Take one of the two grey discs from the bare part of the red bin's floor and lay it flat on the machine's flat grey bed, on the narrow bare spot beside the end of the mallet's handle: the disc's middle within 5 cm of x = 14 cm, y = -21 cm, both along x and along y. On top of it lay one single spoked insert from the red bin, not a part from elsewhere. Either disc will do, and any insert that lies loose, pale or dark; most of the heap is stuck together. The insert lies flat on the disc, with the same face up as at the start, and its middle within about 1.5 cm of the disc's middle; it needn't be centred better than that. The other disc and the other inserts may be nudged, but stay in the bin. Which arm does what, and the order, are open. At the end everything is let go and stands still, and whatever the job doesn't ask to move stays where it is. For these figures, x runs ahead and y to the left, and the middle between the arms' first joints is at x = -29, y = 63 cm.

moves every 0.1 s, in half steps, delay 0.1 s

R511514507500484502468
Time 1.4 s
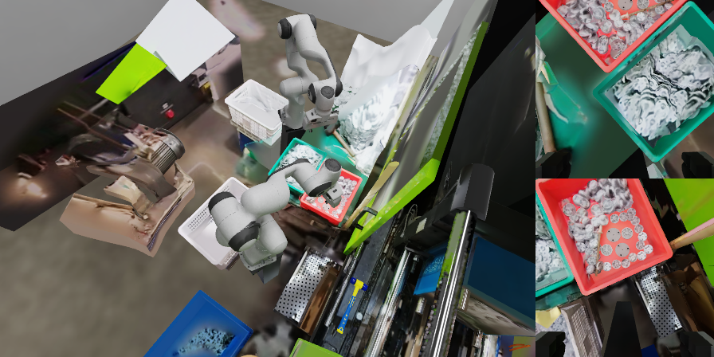C561 R569801394501600501556500417078e473716329 L576804501501600502404501473079e542715610

R521528513497466503468
R531536518498460501484
R531532518500462500505
R527528515502462499507
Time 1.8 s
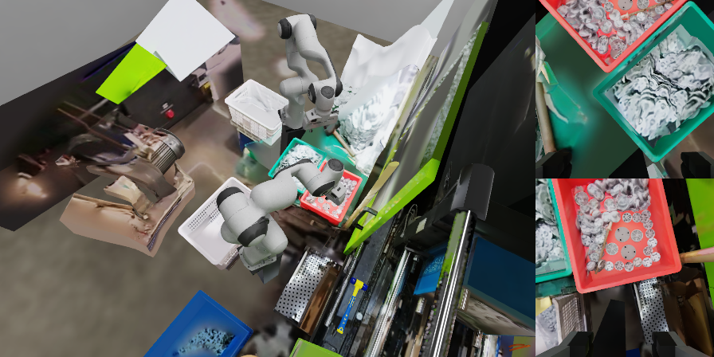C561 R573806396499600500574500433044e481713333 L576804501501600502404501473078e542715610

R527532515500460500500
R529534517500460500500
R529532517500462500500
R529530517500462500500
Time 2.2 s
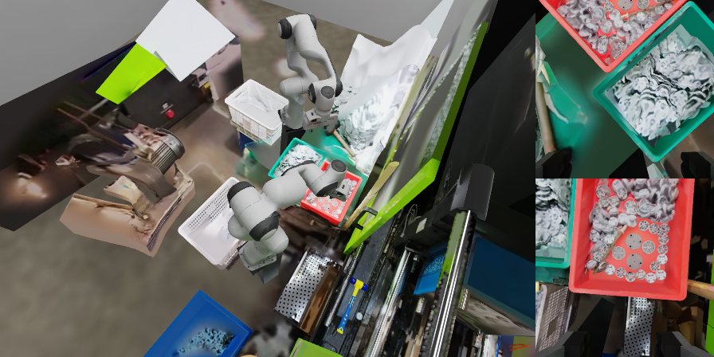C561 R578813399500600500590500457046e491710337 L576804501501600502404501473078e542715610

R529532515500462500500
R529534517500462500500
R529534515500460500500
R529532517500460500500
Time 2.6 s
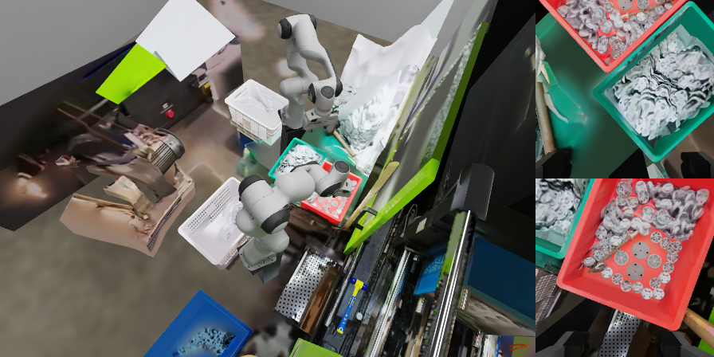C561 R583820403500600500599500485046e500709343 L576804501501600502404501473078e542715610

R529532517500462500500
R529532517500462500500
R527532517502462500500
R528532519502462500500
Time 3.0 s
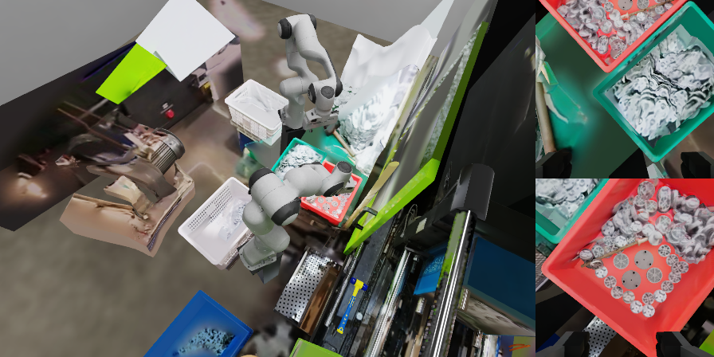C561 R589826406500600499599500515046e508710350 L576804501501600502404501473078e542715610

R529532517500462500500
R529534517500462500500
R527534517500462500500
R527536517502460500500
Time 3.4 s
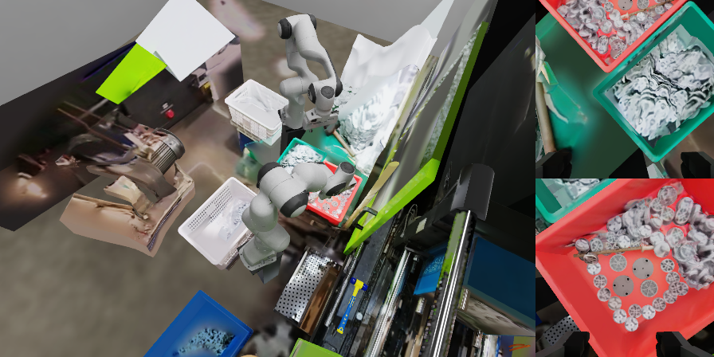C561 R594833409500600499590500543046e516711358 L576804501501600502404501473078e542715610

R528536519502460500500
R528542519502462500500
R529548517500462500500
R527558517500464500500
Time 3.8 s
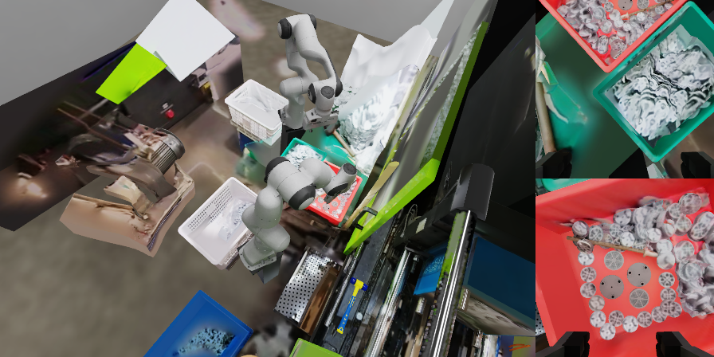C561 R599841412500600500574500568046e524715366 L576804501501600502404501473078e542715610

R527564517500464500500
R521568513502472500500
R516568510502482500500
R513560507502486499500
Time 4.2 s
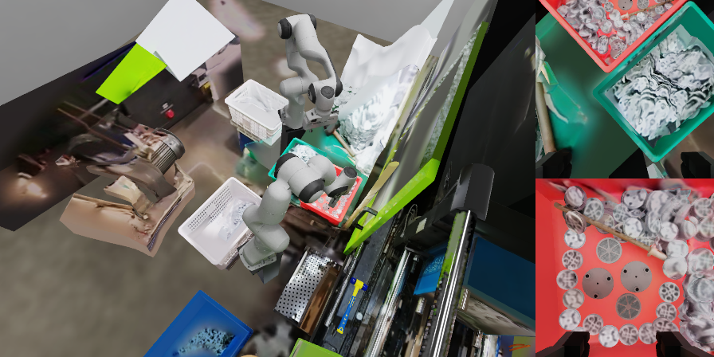C561 R604855415500600500556501583046e533721375 L576804501501600502404501473078e542715610

R508540508500492498500
R503532505
R501528502
R502532500
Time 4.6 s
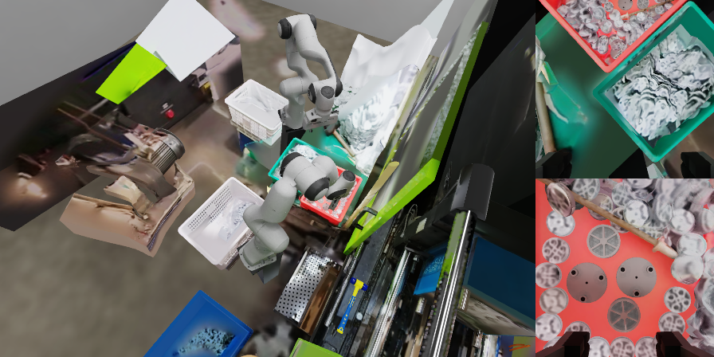C561 R605863416500600500552500585046e539726379 L576804501501600502404501473078e542715610

R504526501
R503518503
R501514502
R501516502
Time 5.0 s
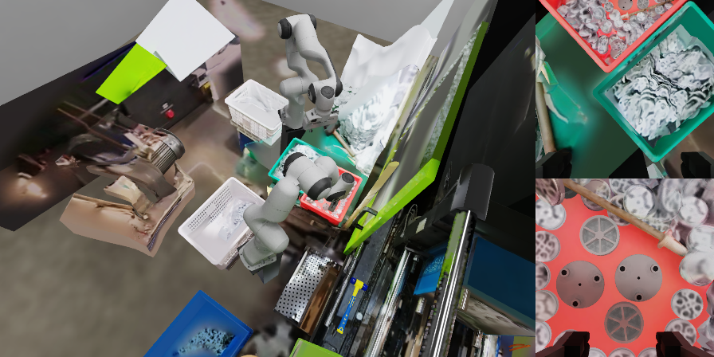C561 R605868416500600500552500585046e542729381 L576804501501600502404501473078e542715610

R501518502
R501516502
R501512502
R502506500
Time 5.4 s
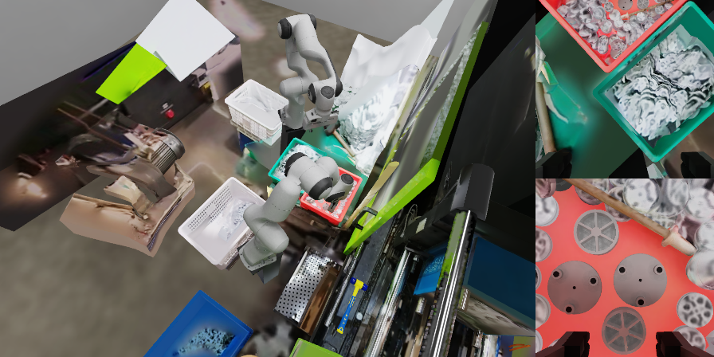C561 R605871416500600500552500585046e543731382 L576804501501600502404501473078e542715610

hold
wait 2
R501508502
R504512501
R504516499
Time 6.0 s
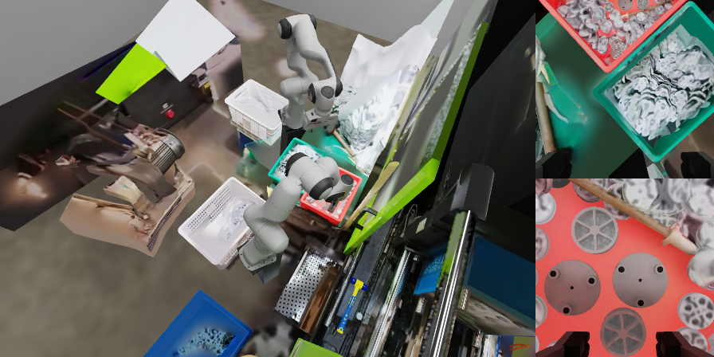C561 R605872416500600500552500585046e544731382 L576804501501600502404501473078e542715610

R504514499
R502514500
R501516502
R500514500
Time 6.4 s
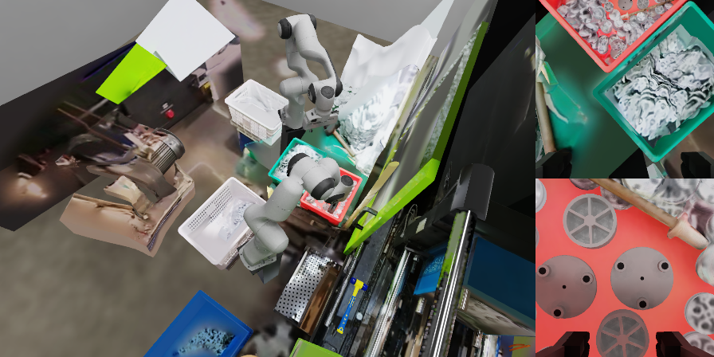C561 R606875416500600500552500585046e546733383 L576804501501600502404501473078e542715610

R502512500
R500506500500498500495
R500502502500498500495
R500500500500500500494
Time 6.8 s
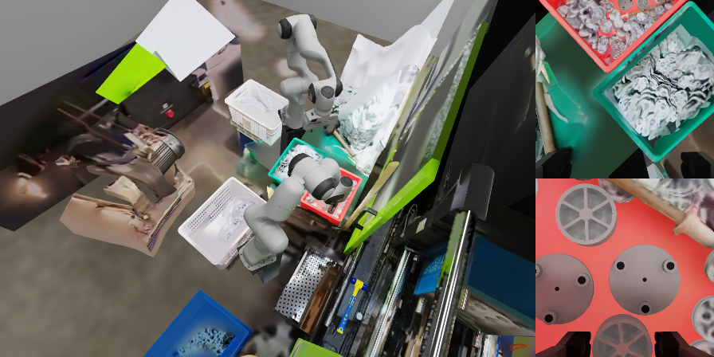C561 R606877416500600500552500586041e547735384 L576804501501600502404501473078e542715610

R502500500500500500494
R502500500500500500495
R500500500500500500494
R498500500500500500495
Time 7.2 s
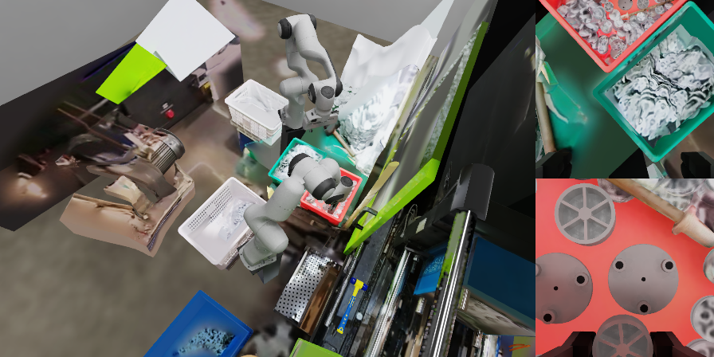C561 R606877416500600500552500586037e547735384 L576804501501600502404501473078e542715610

R500500500500500500495
R500500500500500500507
hold
hold
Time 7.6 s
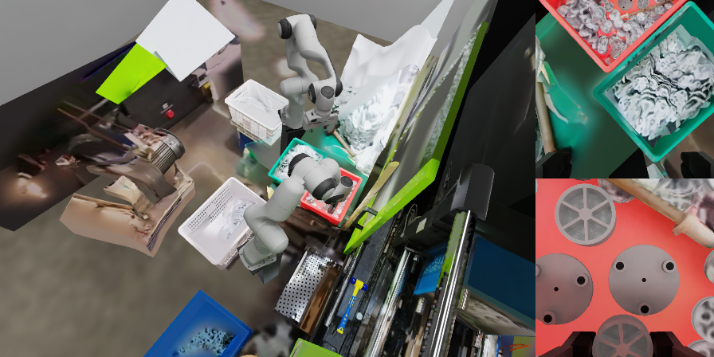C561 R606877416500600500552500586037e547735384 L576804501501600502404501473078e542715610

hold
R500488500
R500476500
R493474504500516502500
R484480506500534502500
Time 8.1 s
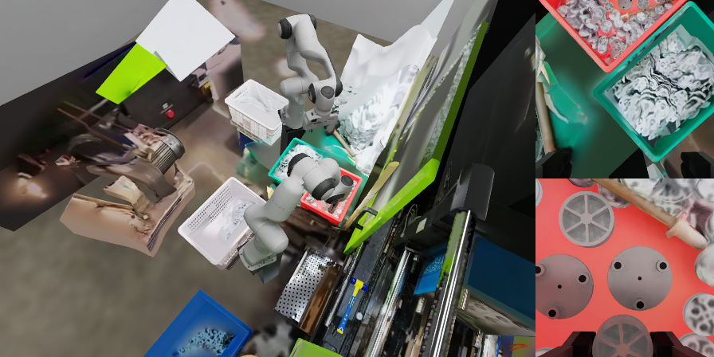C561 R606875416500600500554500584037e546733383 L576804501501600502404501473078e542715610

R481494510500540500500
R480498507500538500500
R483500502498538500500
R485498502498538500500
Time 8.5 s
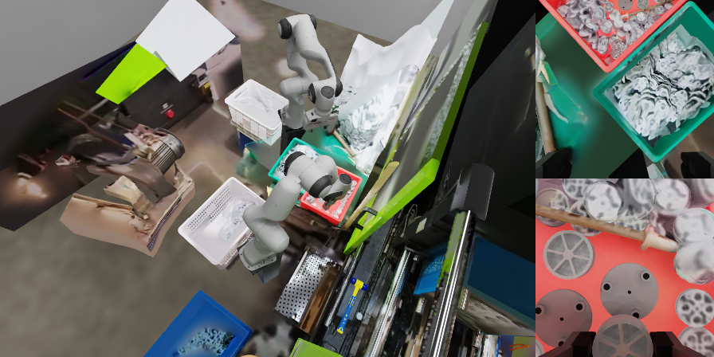C561 R602873418500600500575500566037e543732385 L576804501501600502404501473078e542715610

R483498502500538498500
R482498500500540498500
R482498491500540500500
R483498494500538500500
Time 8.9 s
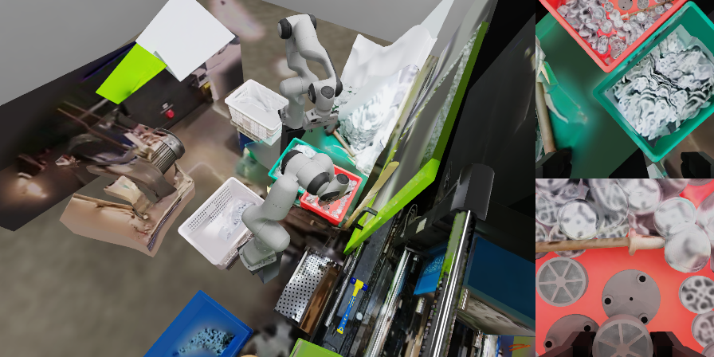C561 R599873418500600500592500540037e540731387 L576804501501600502404501473078e542715610

R483498494500538500500
R482498489500538500500
R481498487500538500500
R483498486500538498500
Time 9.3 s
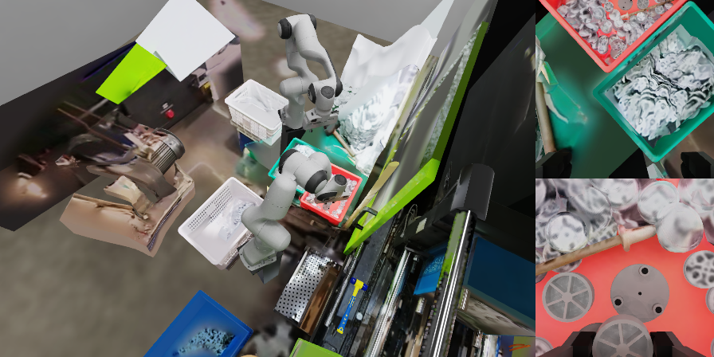C561 R596873416500600500599500512037e537730388 L576804501501600502404501473078e542715610

R483498484498536500500
R485498486500530500500
R488496489500524500500
R494502490500516500500
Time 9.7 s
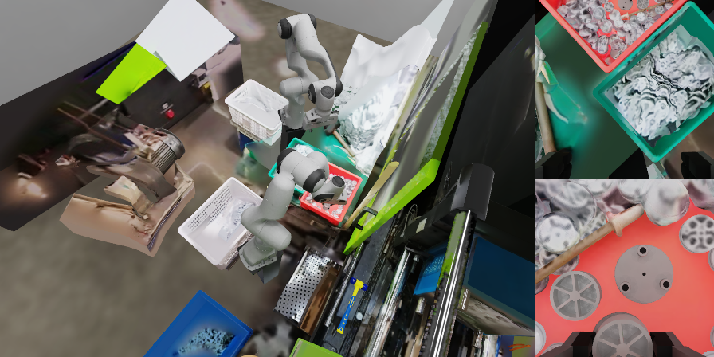C561 R593873413500600500599500487037e536729388 L576804501501600502404501473078e542715610

R493510494500510500500
R495514497500510498500
R495514495500510498500
R497508497
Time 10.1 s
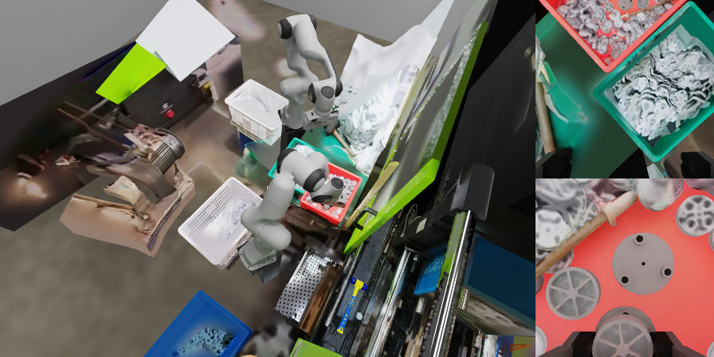C561 R592875412500600500598500479037e536730388 L576804501501600502404501473078e542715610

hold
hold
hold
hold
R500498500500500500535
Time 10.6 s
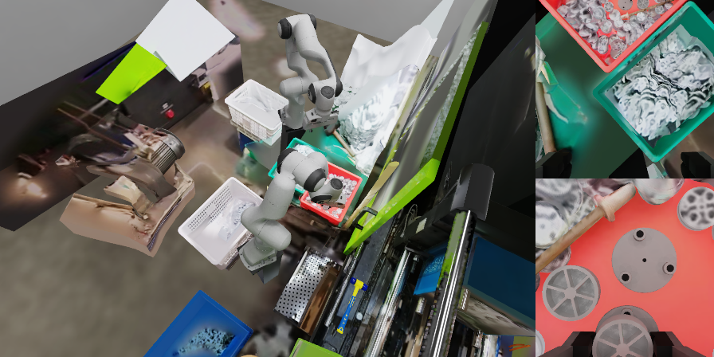C561 R591876411500600500597500477037e536730389 L576804501501600502404501473078e542715610

R500500500500500500535
R500500500500500500525
hold
hold
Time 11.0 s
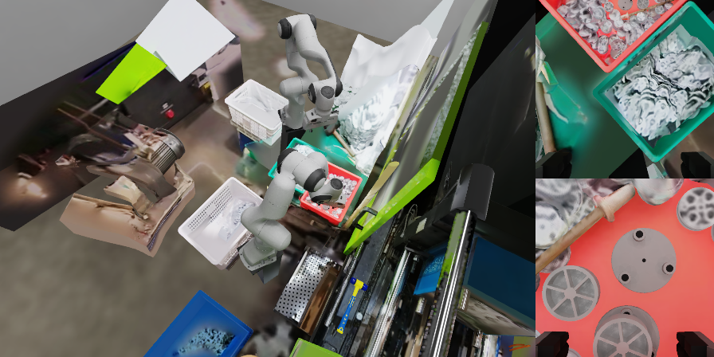C561 R591876411500600500597500477073e536730389 L576804501501600502404501473078e542715610

hold
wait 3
R497500503
R494500507
R495506505
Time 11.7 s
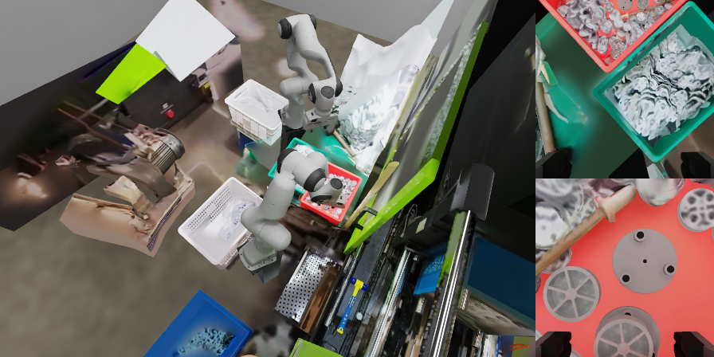C561 R591876412500600500597500477070e536730389 L576804501501600502404501473078e542715610

R498512501
R500514498
R502512500
R502508500
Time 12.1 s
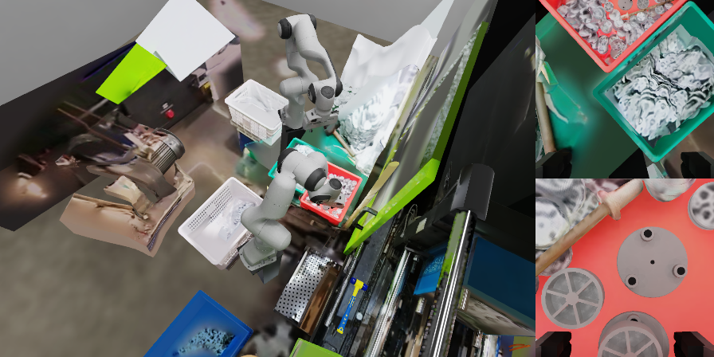C561 R591877412500600500597500477070e537731390 L576804501501600502404501473078e542715610

R500500500
hold
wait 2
R500500500500500500495
R500500500500500500495
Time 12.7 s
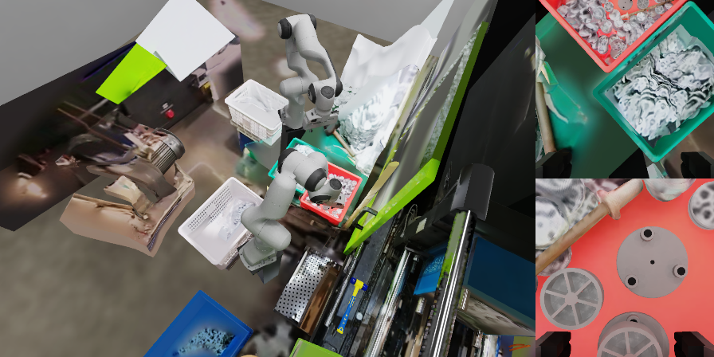C561 R591878412500600500597500477070e537732390 L576804501501600502404501473078e542715610

R500500500500500500494
R500500500500500500494
R500500500500500500494
R500500500500500500494
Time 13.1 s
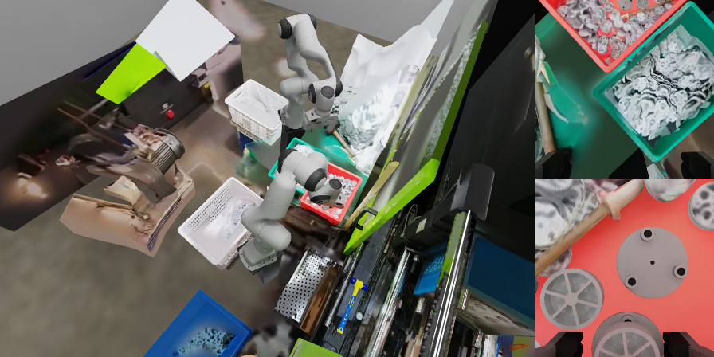C561 R591878412500600500597500477053e537731390 L576804501501600502404501473078e542715610

R498500500500500500494
R500500500500500500494
R500500500500500500494
R500500500500500500495
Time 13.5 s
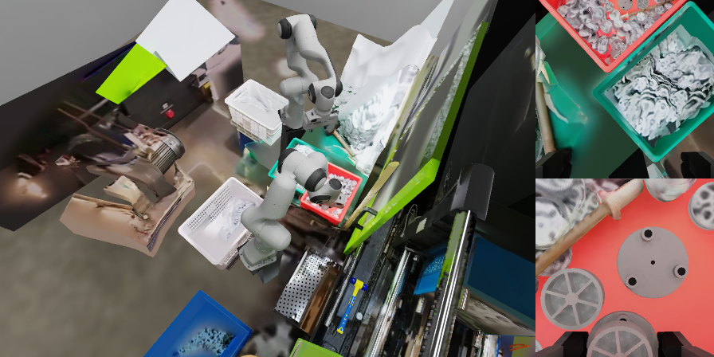C561 R591878412500600500597500477047e537731390 L576804501501600502404501473078e542715610

R500480500500500500495
R500460500500500500507
R498436500
R496428499
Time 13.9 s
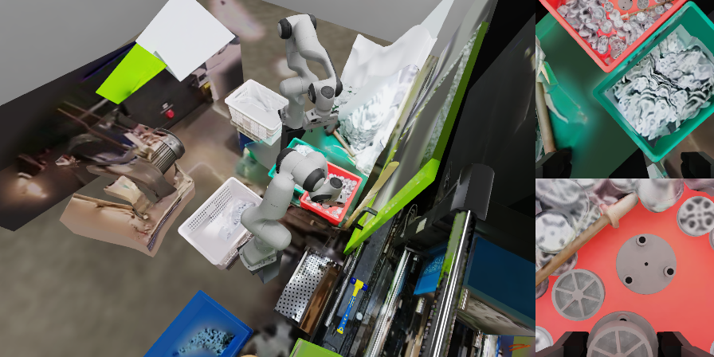C561 R591872412501600500597500477046e534728387 L576804501501600502404501473078e542715610

R495414495
R492400490
R483392477500498502500
R477396468
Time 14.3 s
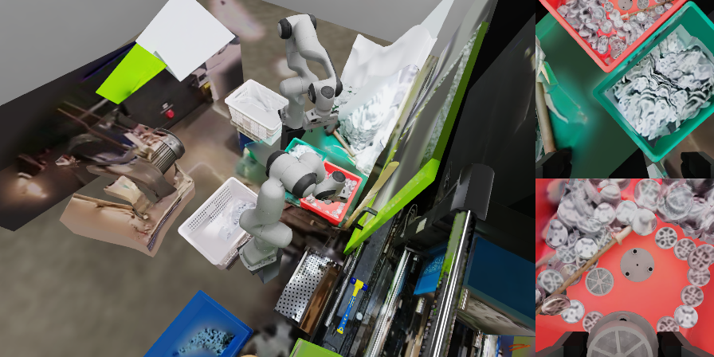C561 R590854411500600500598500478046e523718374 L576804501501600502404501473078e542715610

R468410453499498504500
R461416447499496504500
R454426435499494504500
R451432430501494504500
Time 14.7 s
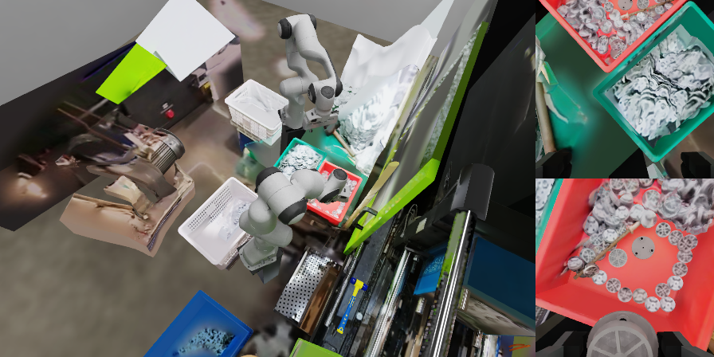C561 R583835402498600500598502480046e512711347 L576804501501600502404501473078e542715610

R448440426501494504500
R448442427501494504500
R455452433
R463462441501496502500
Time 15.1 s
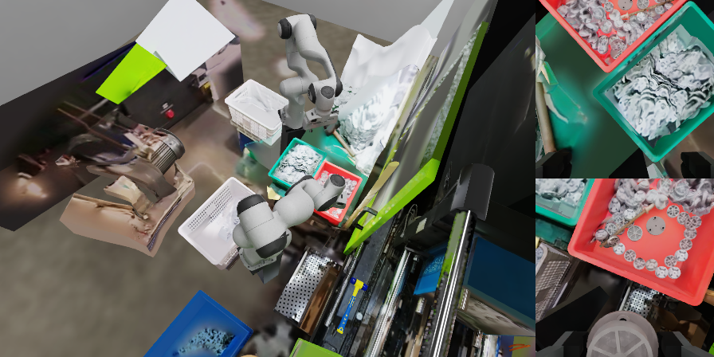C561 R573822387495600501599505484046e495714322 L576804501501600502404501473078e542715610

R468470447500494502500
R470470445499494504500
R471470441
R472472439501496504500
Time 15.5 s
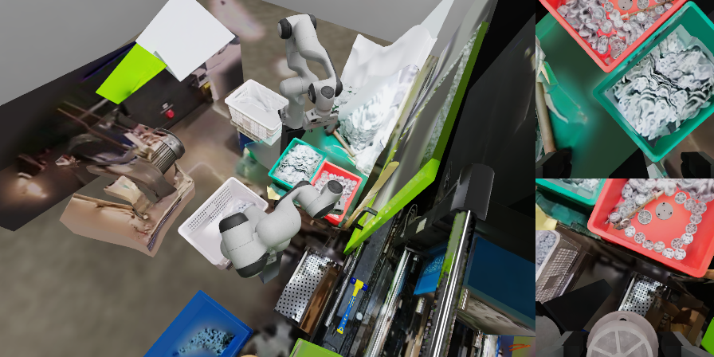C561 R567815375494600500599506487046e480722309 L576804501501600502404501473078e542715610

R474478438501494502500
R479480435501494502500
R481484436
R481488434501494502500e448552479
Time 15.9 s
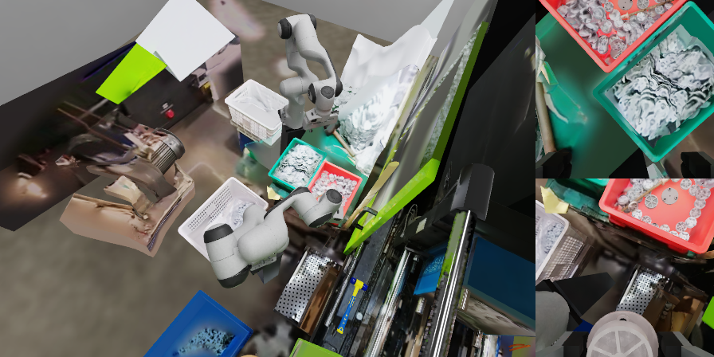C561 R563811361493600500599507490046e465732303 L576804501501600502404501473078e542715610

R486490433501494502500e453548482
R488494433501494502500
R492496432
R494500431501496502500
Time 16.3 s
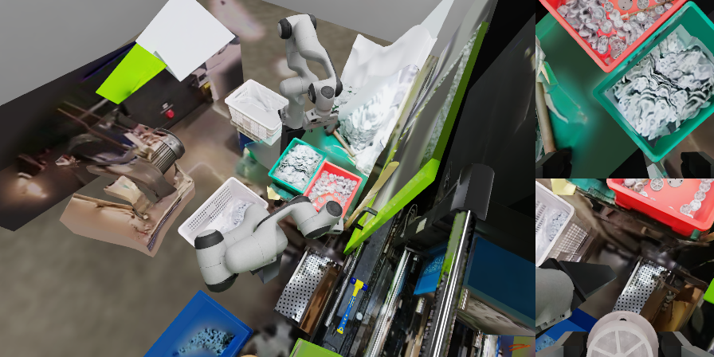C561 R560809347492600500599508493046e455741301 L576804501501600502404501473078e542715610

R497504429501496502500
R501506430501494502500
R504510433501494502500
R504512433
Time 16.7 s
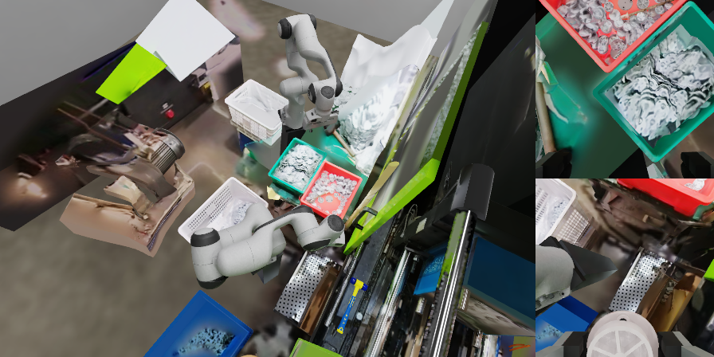C561 R560810332491600499599509495046e449744304 L576804501501600502404501473078e542715610

R508516432502496500500e499508494
R510520433e504504491
R514522435502496500500
R516522436
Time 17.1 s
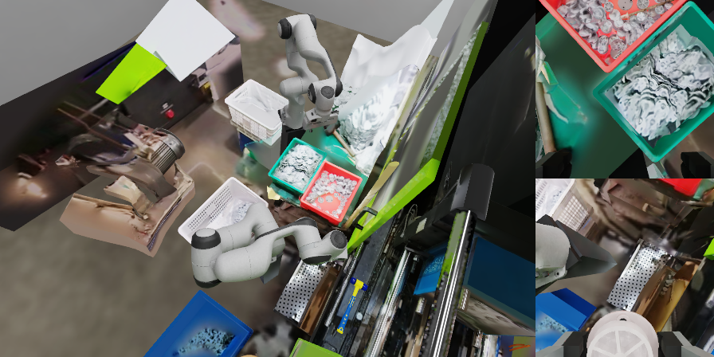C561 R561813318491600500600509497046e448745304 L576804501501600502404501473078e542715610

R516522434502496500500
R516522436
R514524435502496500500
R516524436
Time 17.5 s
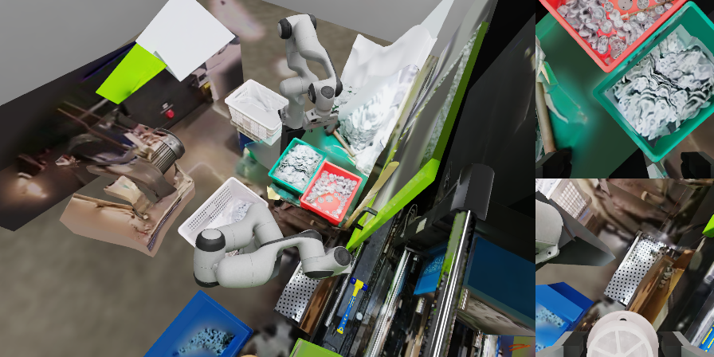C561 R564817304491600500600509498046e451743303 L576804501501600502404501473078e542715610

R518524436500496500500
R518522436
R516524436502496500500
R516524436
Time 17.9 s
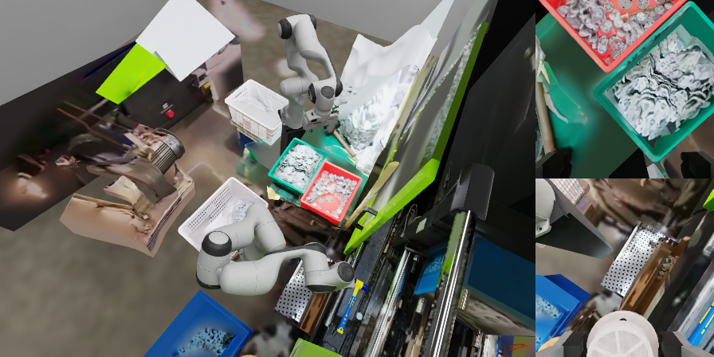C561 R567821290492600499600508500046e455741300 L576804501501600502404501473078e542715610

R518524436502496500500
R518524436
R516524436502496500500
R516524434
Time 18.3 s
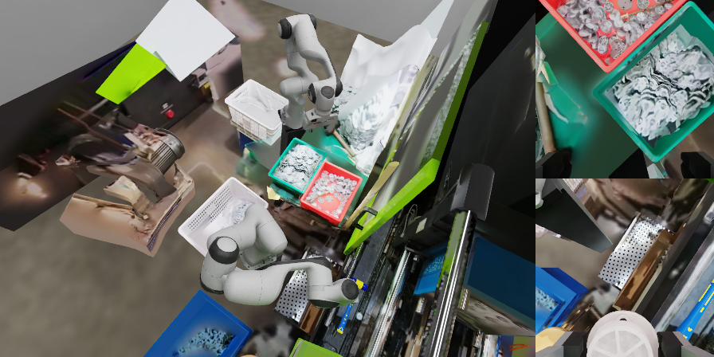C561 R570826277492600499600508502046e461741296 L576804501501600502404501473078e542715610

R518526434500496500500
R518526434
R516526436502496500500
R516524436
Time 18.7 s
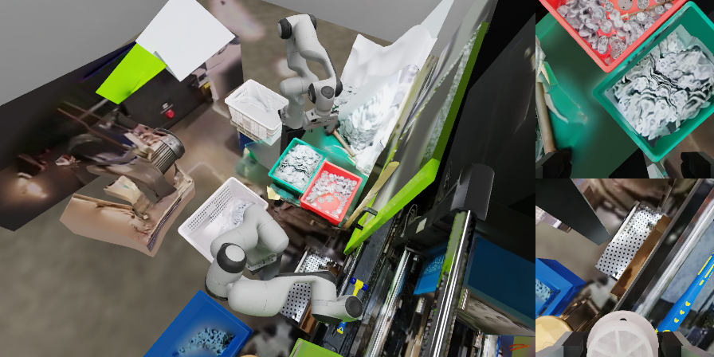C561 R573831263492600499600508504046e466743291 L576804501501600502404501473078e542715610

R516526434502496500500
R519536441
R517546447502496500500
R516548450
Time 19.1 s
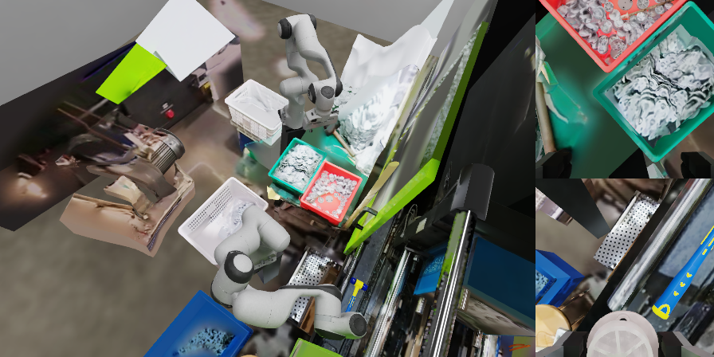C561 R576836250492600499600508506046e472746285 L576804501501600502404501473078e542715610

R510528469
R508528483
R506532491
R507542487
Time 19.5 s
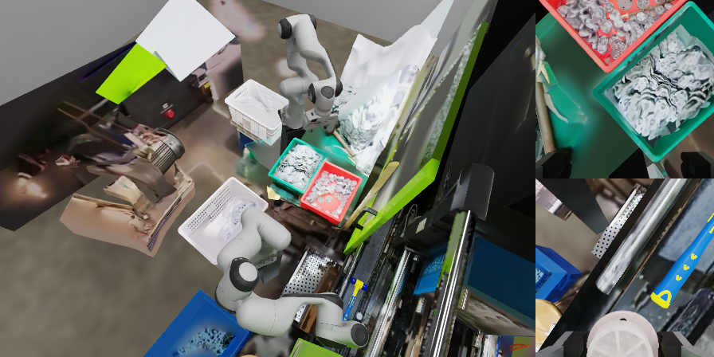C561 R577843243492600499599508507046e475751281 L576804501501600502404501473078e542715610

R507534487
R506524493
R505518495
R505518495
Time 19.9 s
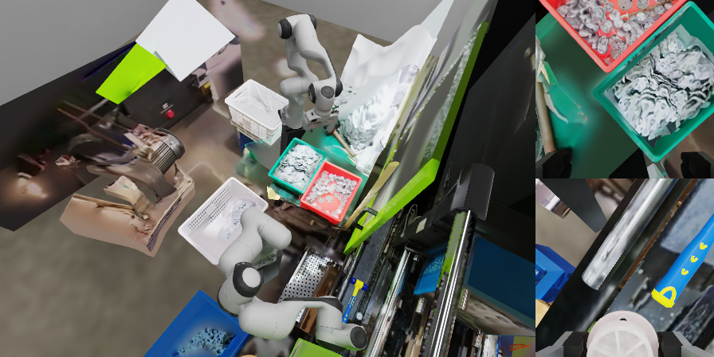C561 R578849241492600499599508507046e477754278 L576804501501600502404501473078e542715610

R503518495
R502514499
R502514499
R504516499
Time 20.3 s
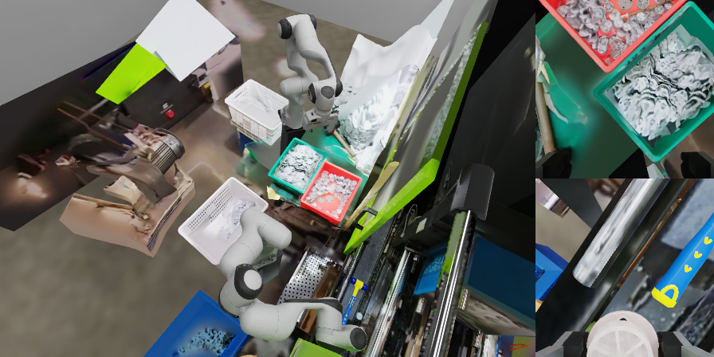C561 R579851240492600499599508507046e478755277 L576804501501600502404501473078e542715610

R504514499
R504508501
hold
hold
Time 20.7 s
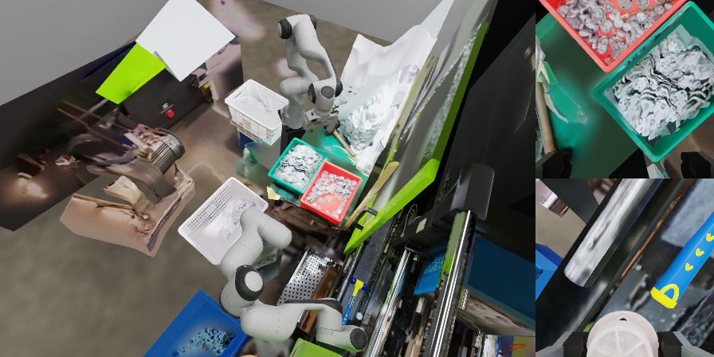C561 R579853240492600500599508507046e479756277 L576804501501600502404501473078e542715610

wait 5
R502504499
R505510497
R509512496
R511514497
R509512496
R507512496
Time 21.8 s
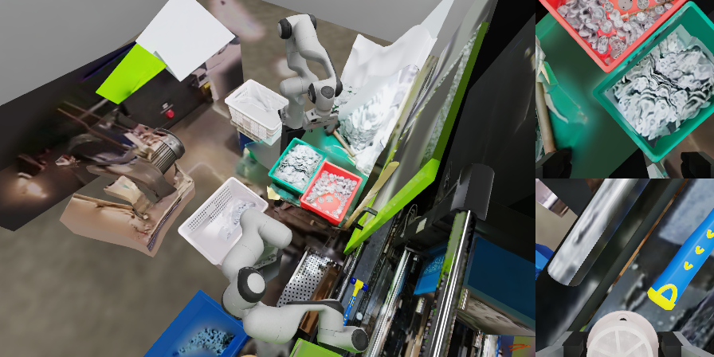C561 R581855240492600500599508507046e481758275 L576804501501600502404501473078e542715610

R505514495
R505516497
R504516499
R504514499
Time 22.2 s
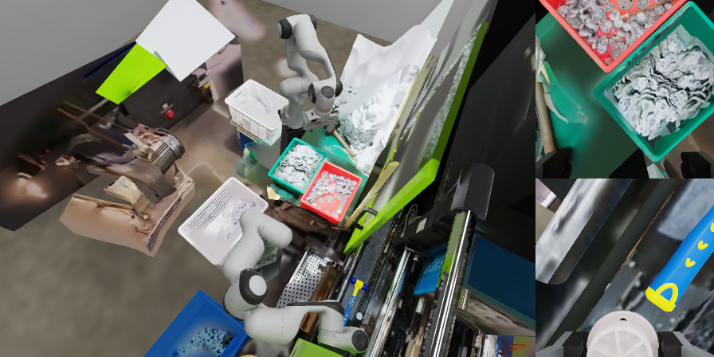C561 R582858239492600500599508507046e482759274 L576804501501600502404501473078e542715610

R503514497
R502516499
R502516499
R504514499
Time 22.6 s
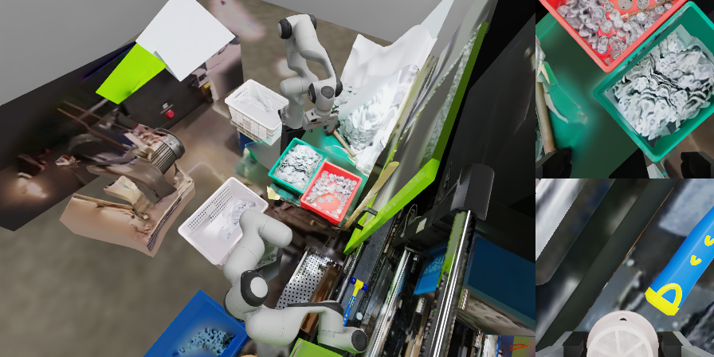C561 R582861239492600500599508507046e483761273 L576804501501600502404501473078e542715610

R505514497
R505514497
R505516497
R505516497
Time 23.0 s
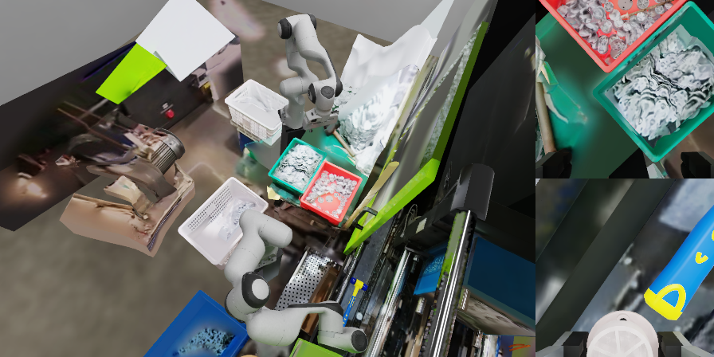C561 R582864239492600500599508507046e484763273 L576804501501600502404501473078e542715610

R502516499
R502514499
R500514500
R502516500
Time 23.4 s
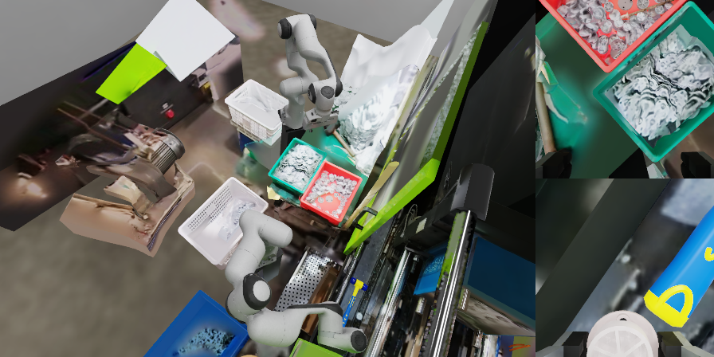C561 R583867239492600500599508507046e484764272 L576804501501600502404501473078e542715610

R502514500
R502510499
R500508498
R500500500
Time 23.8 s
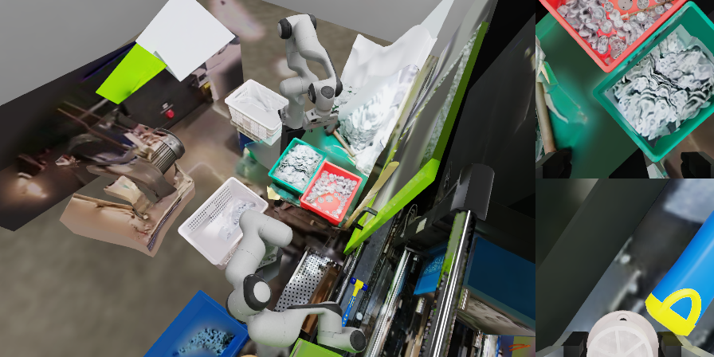C561 R583868239492600500599508507046e485765272 L576804501501600502404501473078e542715610

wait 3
R500500498
R503498497
R502498499500498500514
R502498499500498500507
hold
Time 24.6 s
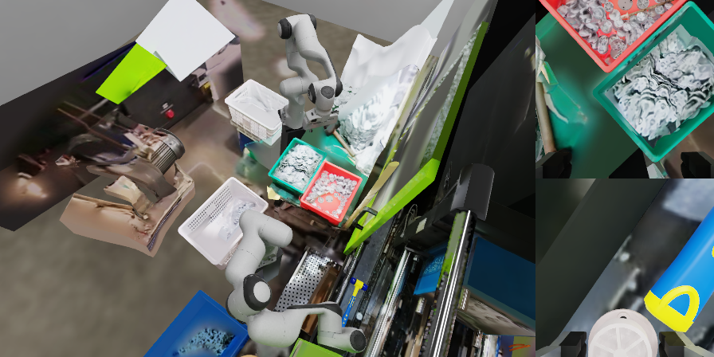C561 R583868239492600500599508508053e485765272 L576804501501600502404501473078e542715610

hold
hold
hold
hold
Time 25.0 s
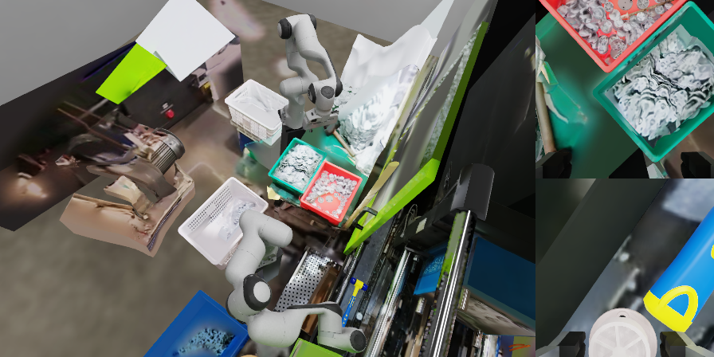C561 R583868239492600500599508508051e484765272 L576804501501600502404501473078e542715610

R500494500
R500488500
R500480500
R498476500
R493466502
R490460508
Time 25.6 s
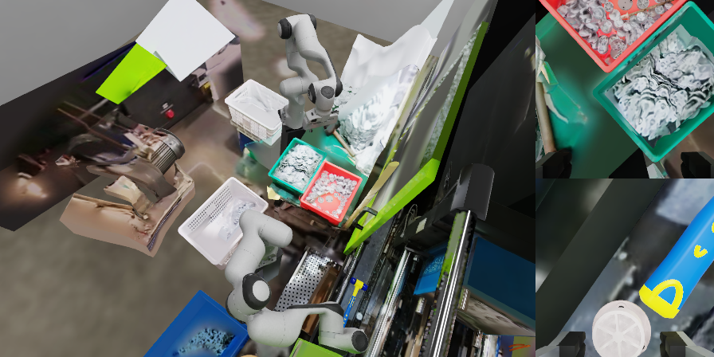C561 R583864238492600499599508508051e484763272 L576804501501600502404501473078e542715610

R480436514
R473416516
R481442512
R490482506
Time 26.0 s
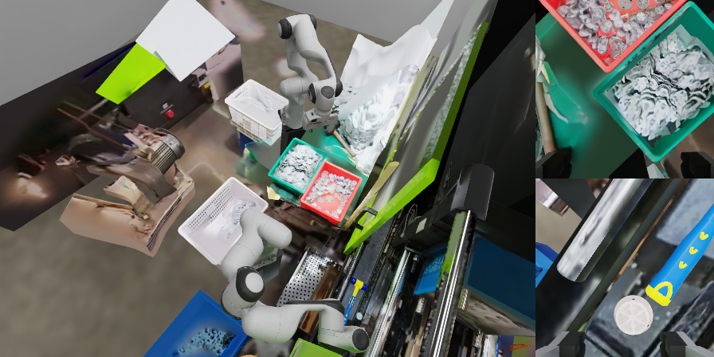C561 R580851240492600499599508508051e479757276 L576804501501600502404501473078e542715610

R503514505
R504506501
hold
hold
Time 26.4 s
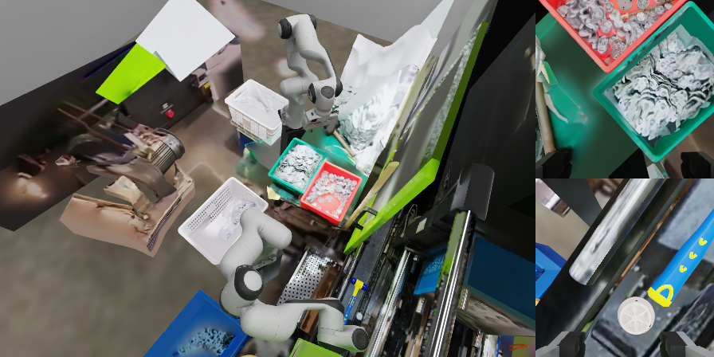C561 R580851240492600500599508508051e479756277 L576804501501600502404501473078e542715610

hold
hold
hold
hold
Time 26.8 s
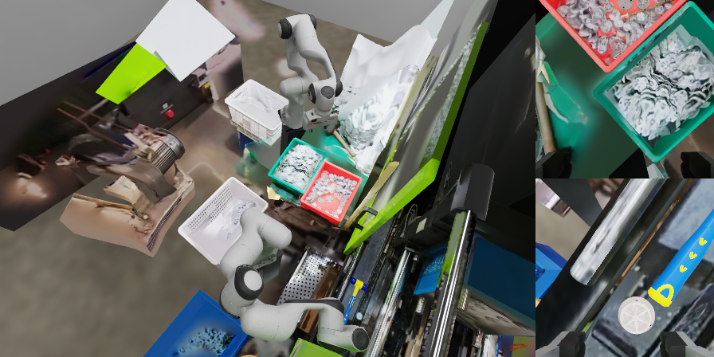C561 R580850240492600500599508508051e479756277 L576804501501600502404501473078e542715610

hold
hold
hold
hold
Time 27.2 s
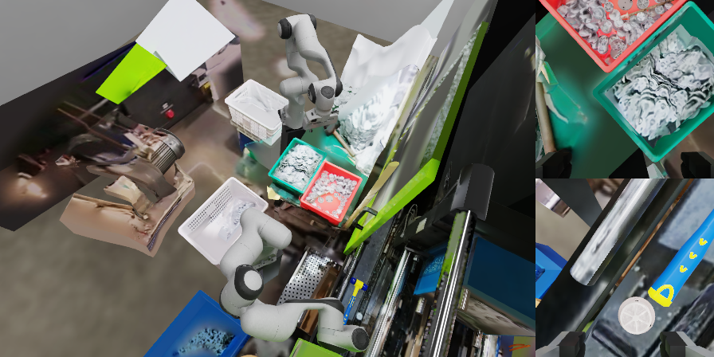C561 R580850240492600500599508508051e478756277 L576804501501600502404501473078e542715610

hold
hold
hold
hold
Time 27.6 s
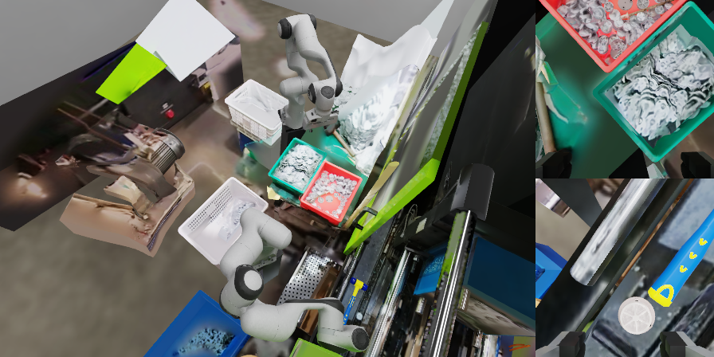C561 R580850240492600500599508508051e479756277 L576804501501600502404501473078e542715610

done
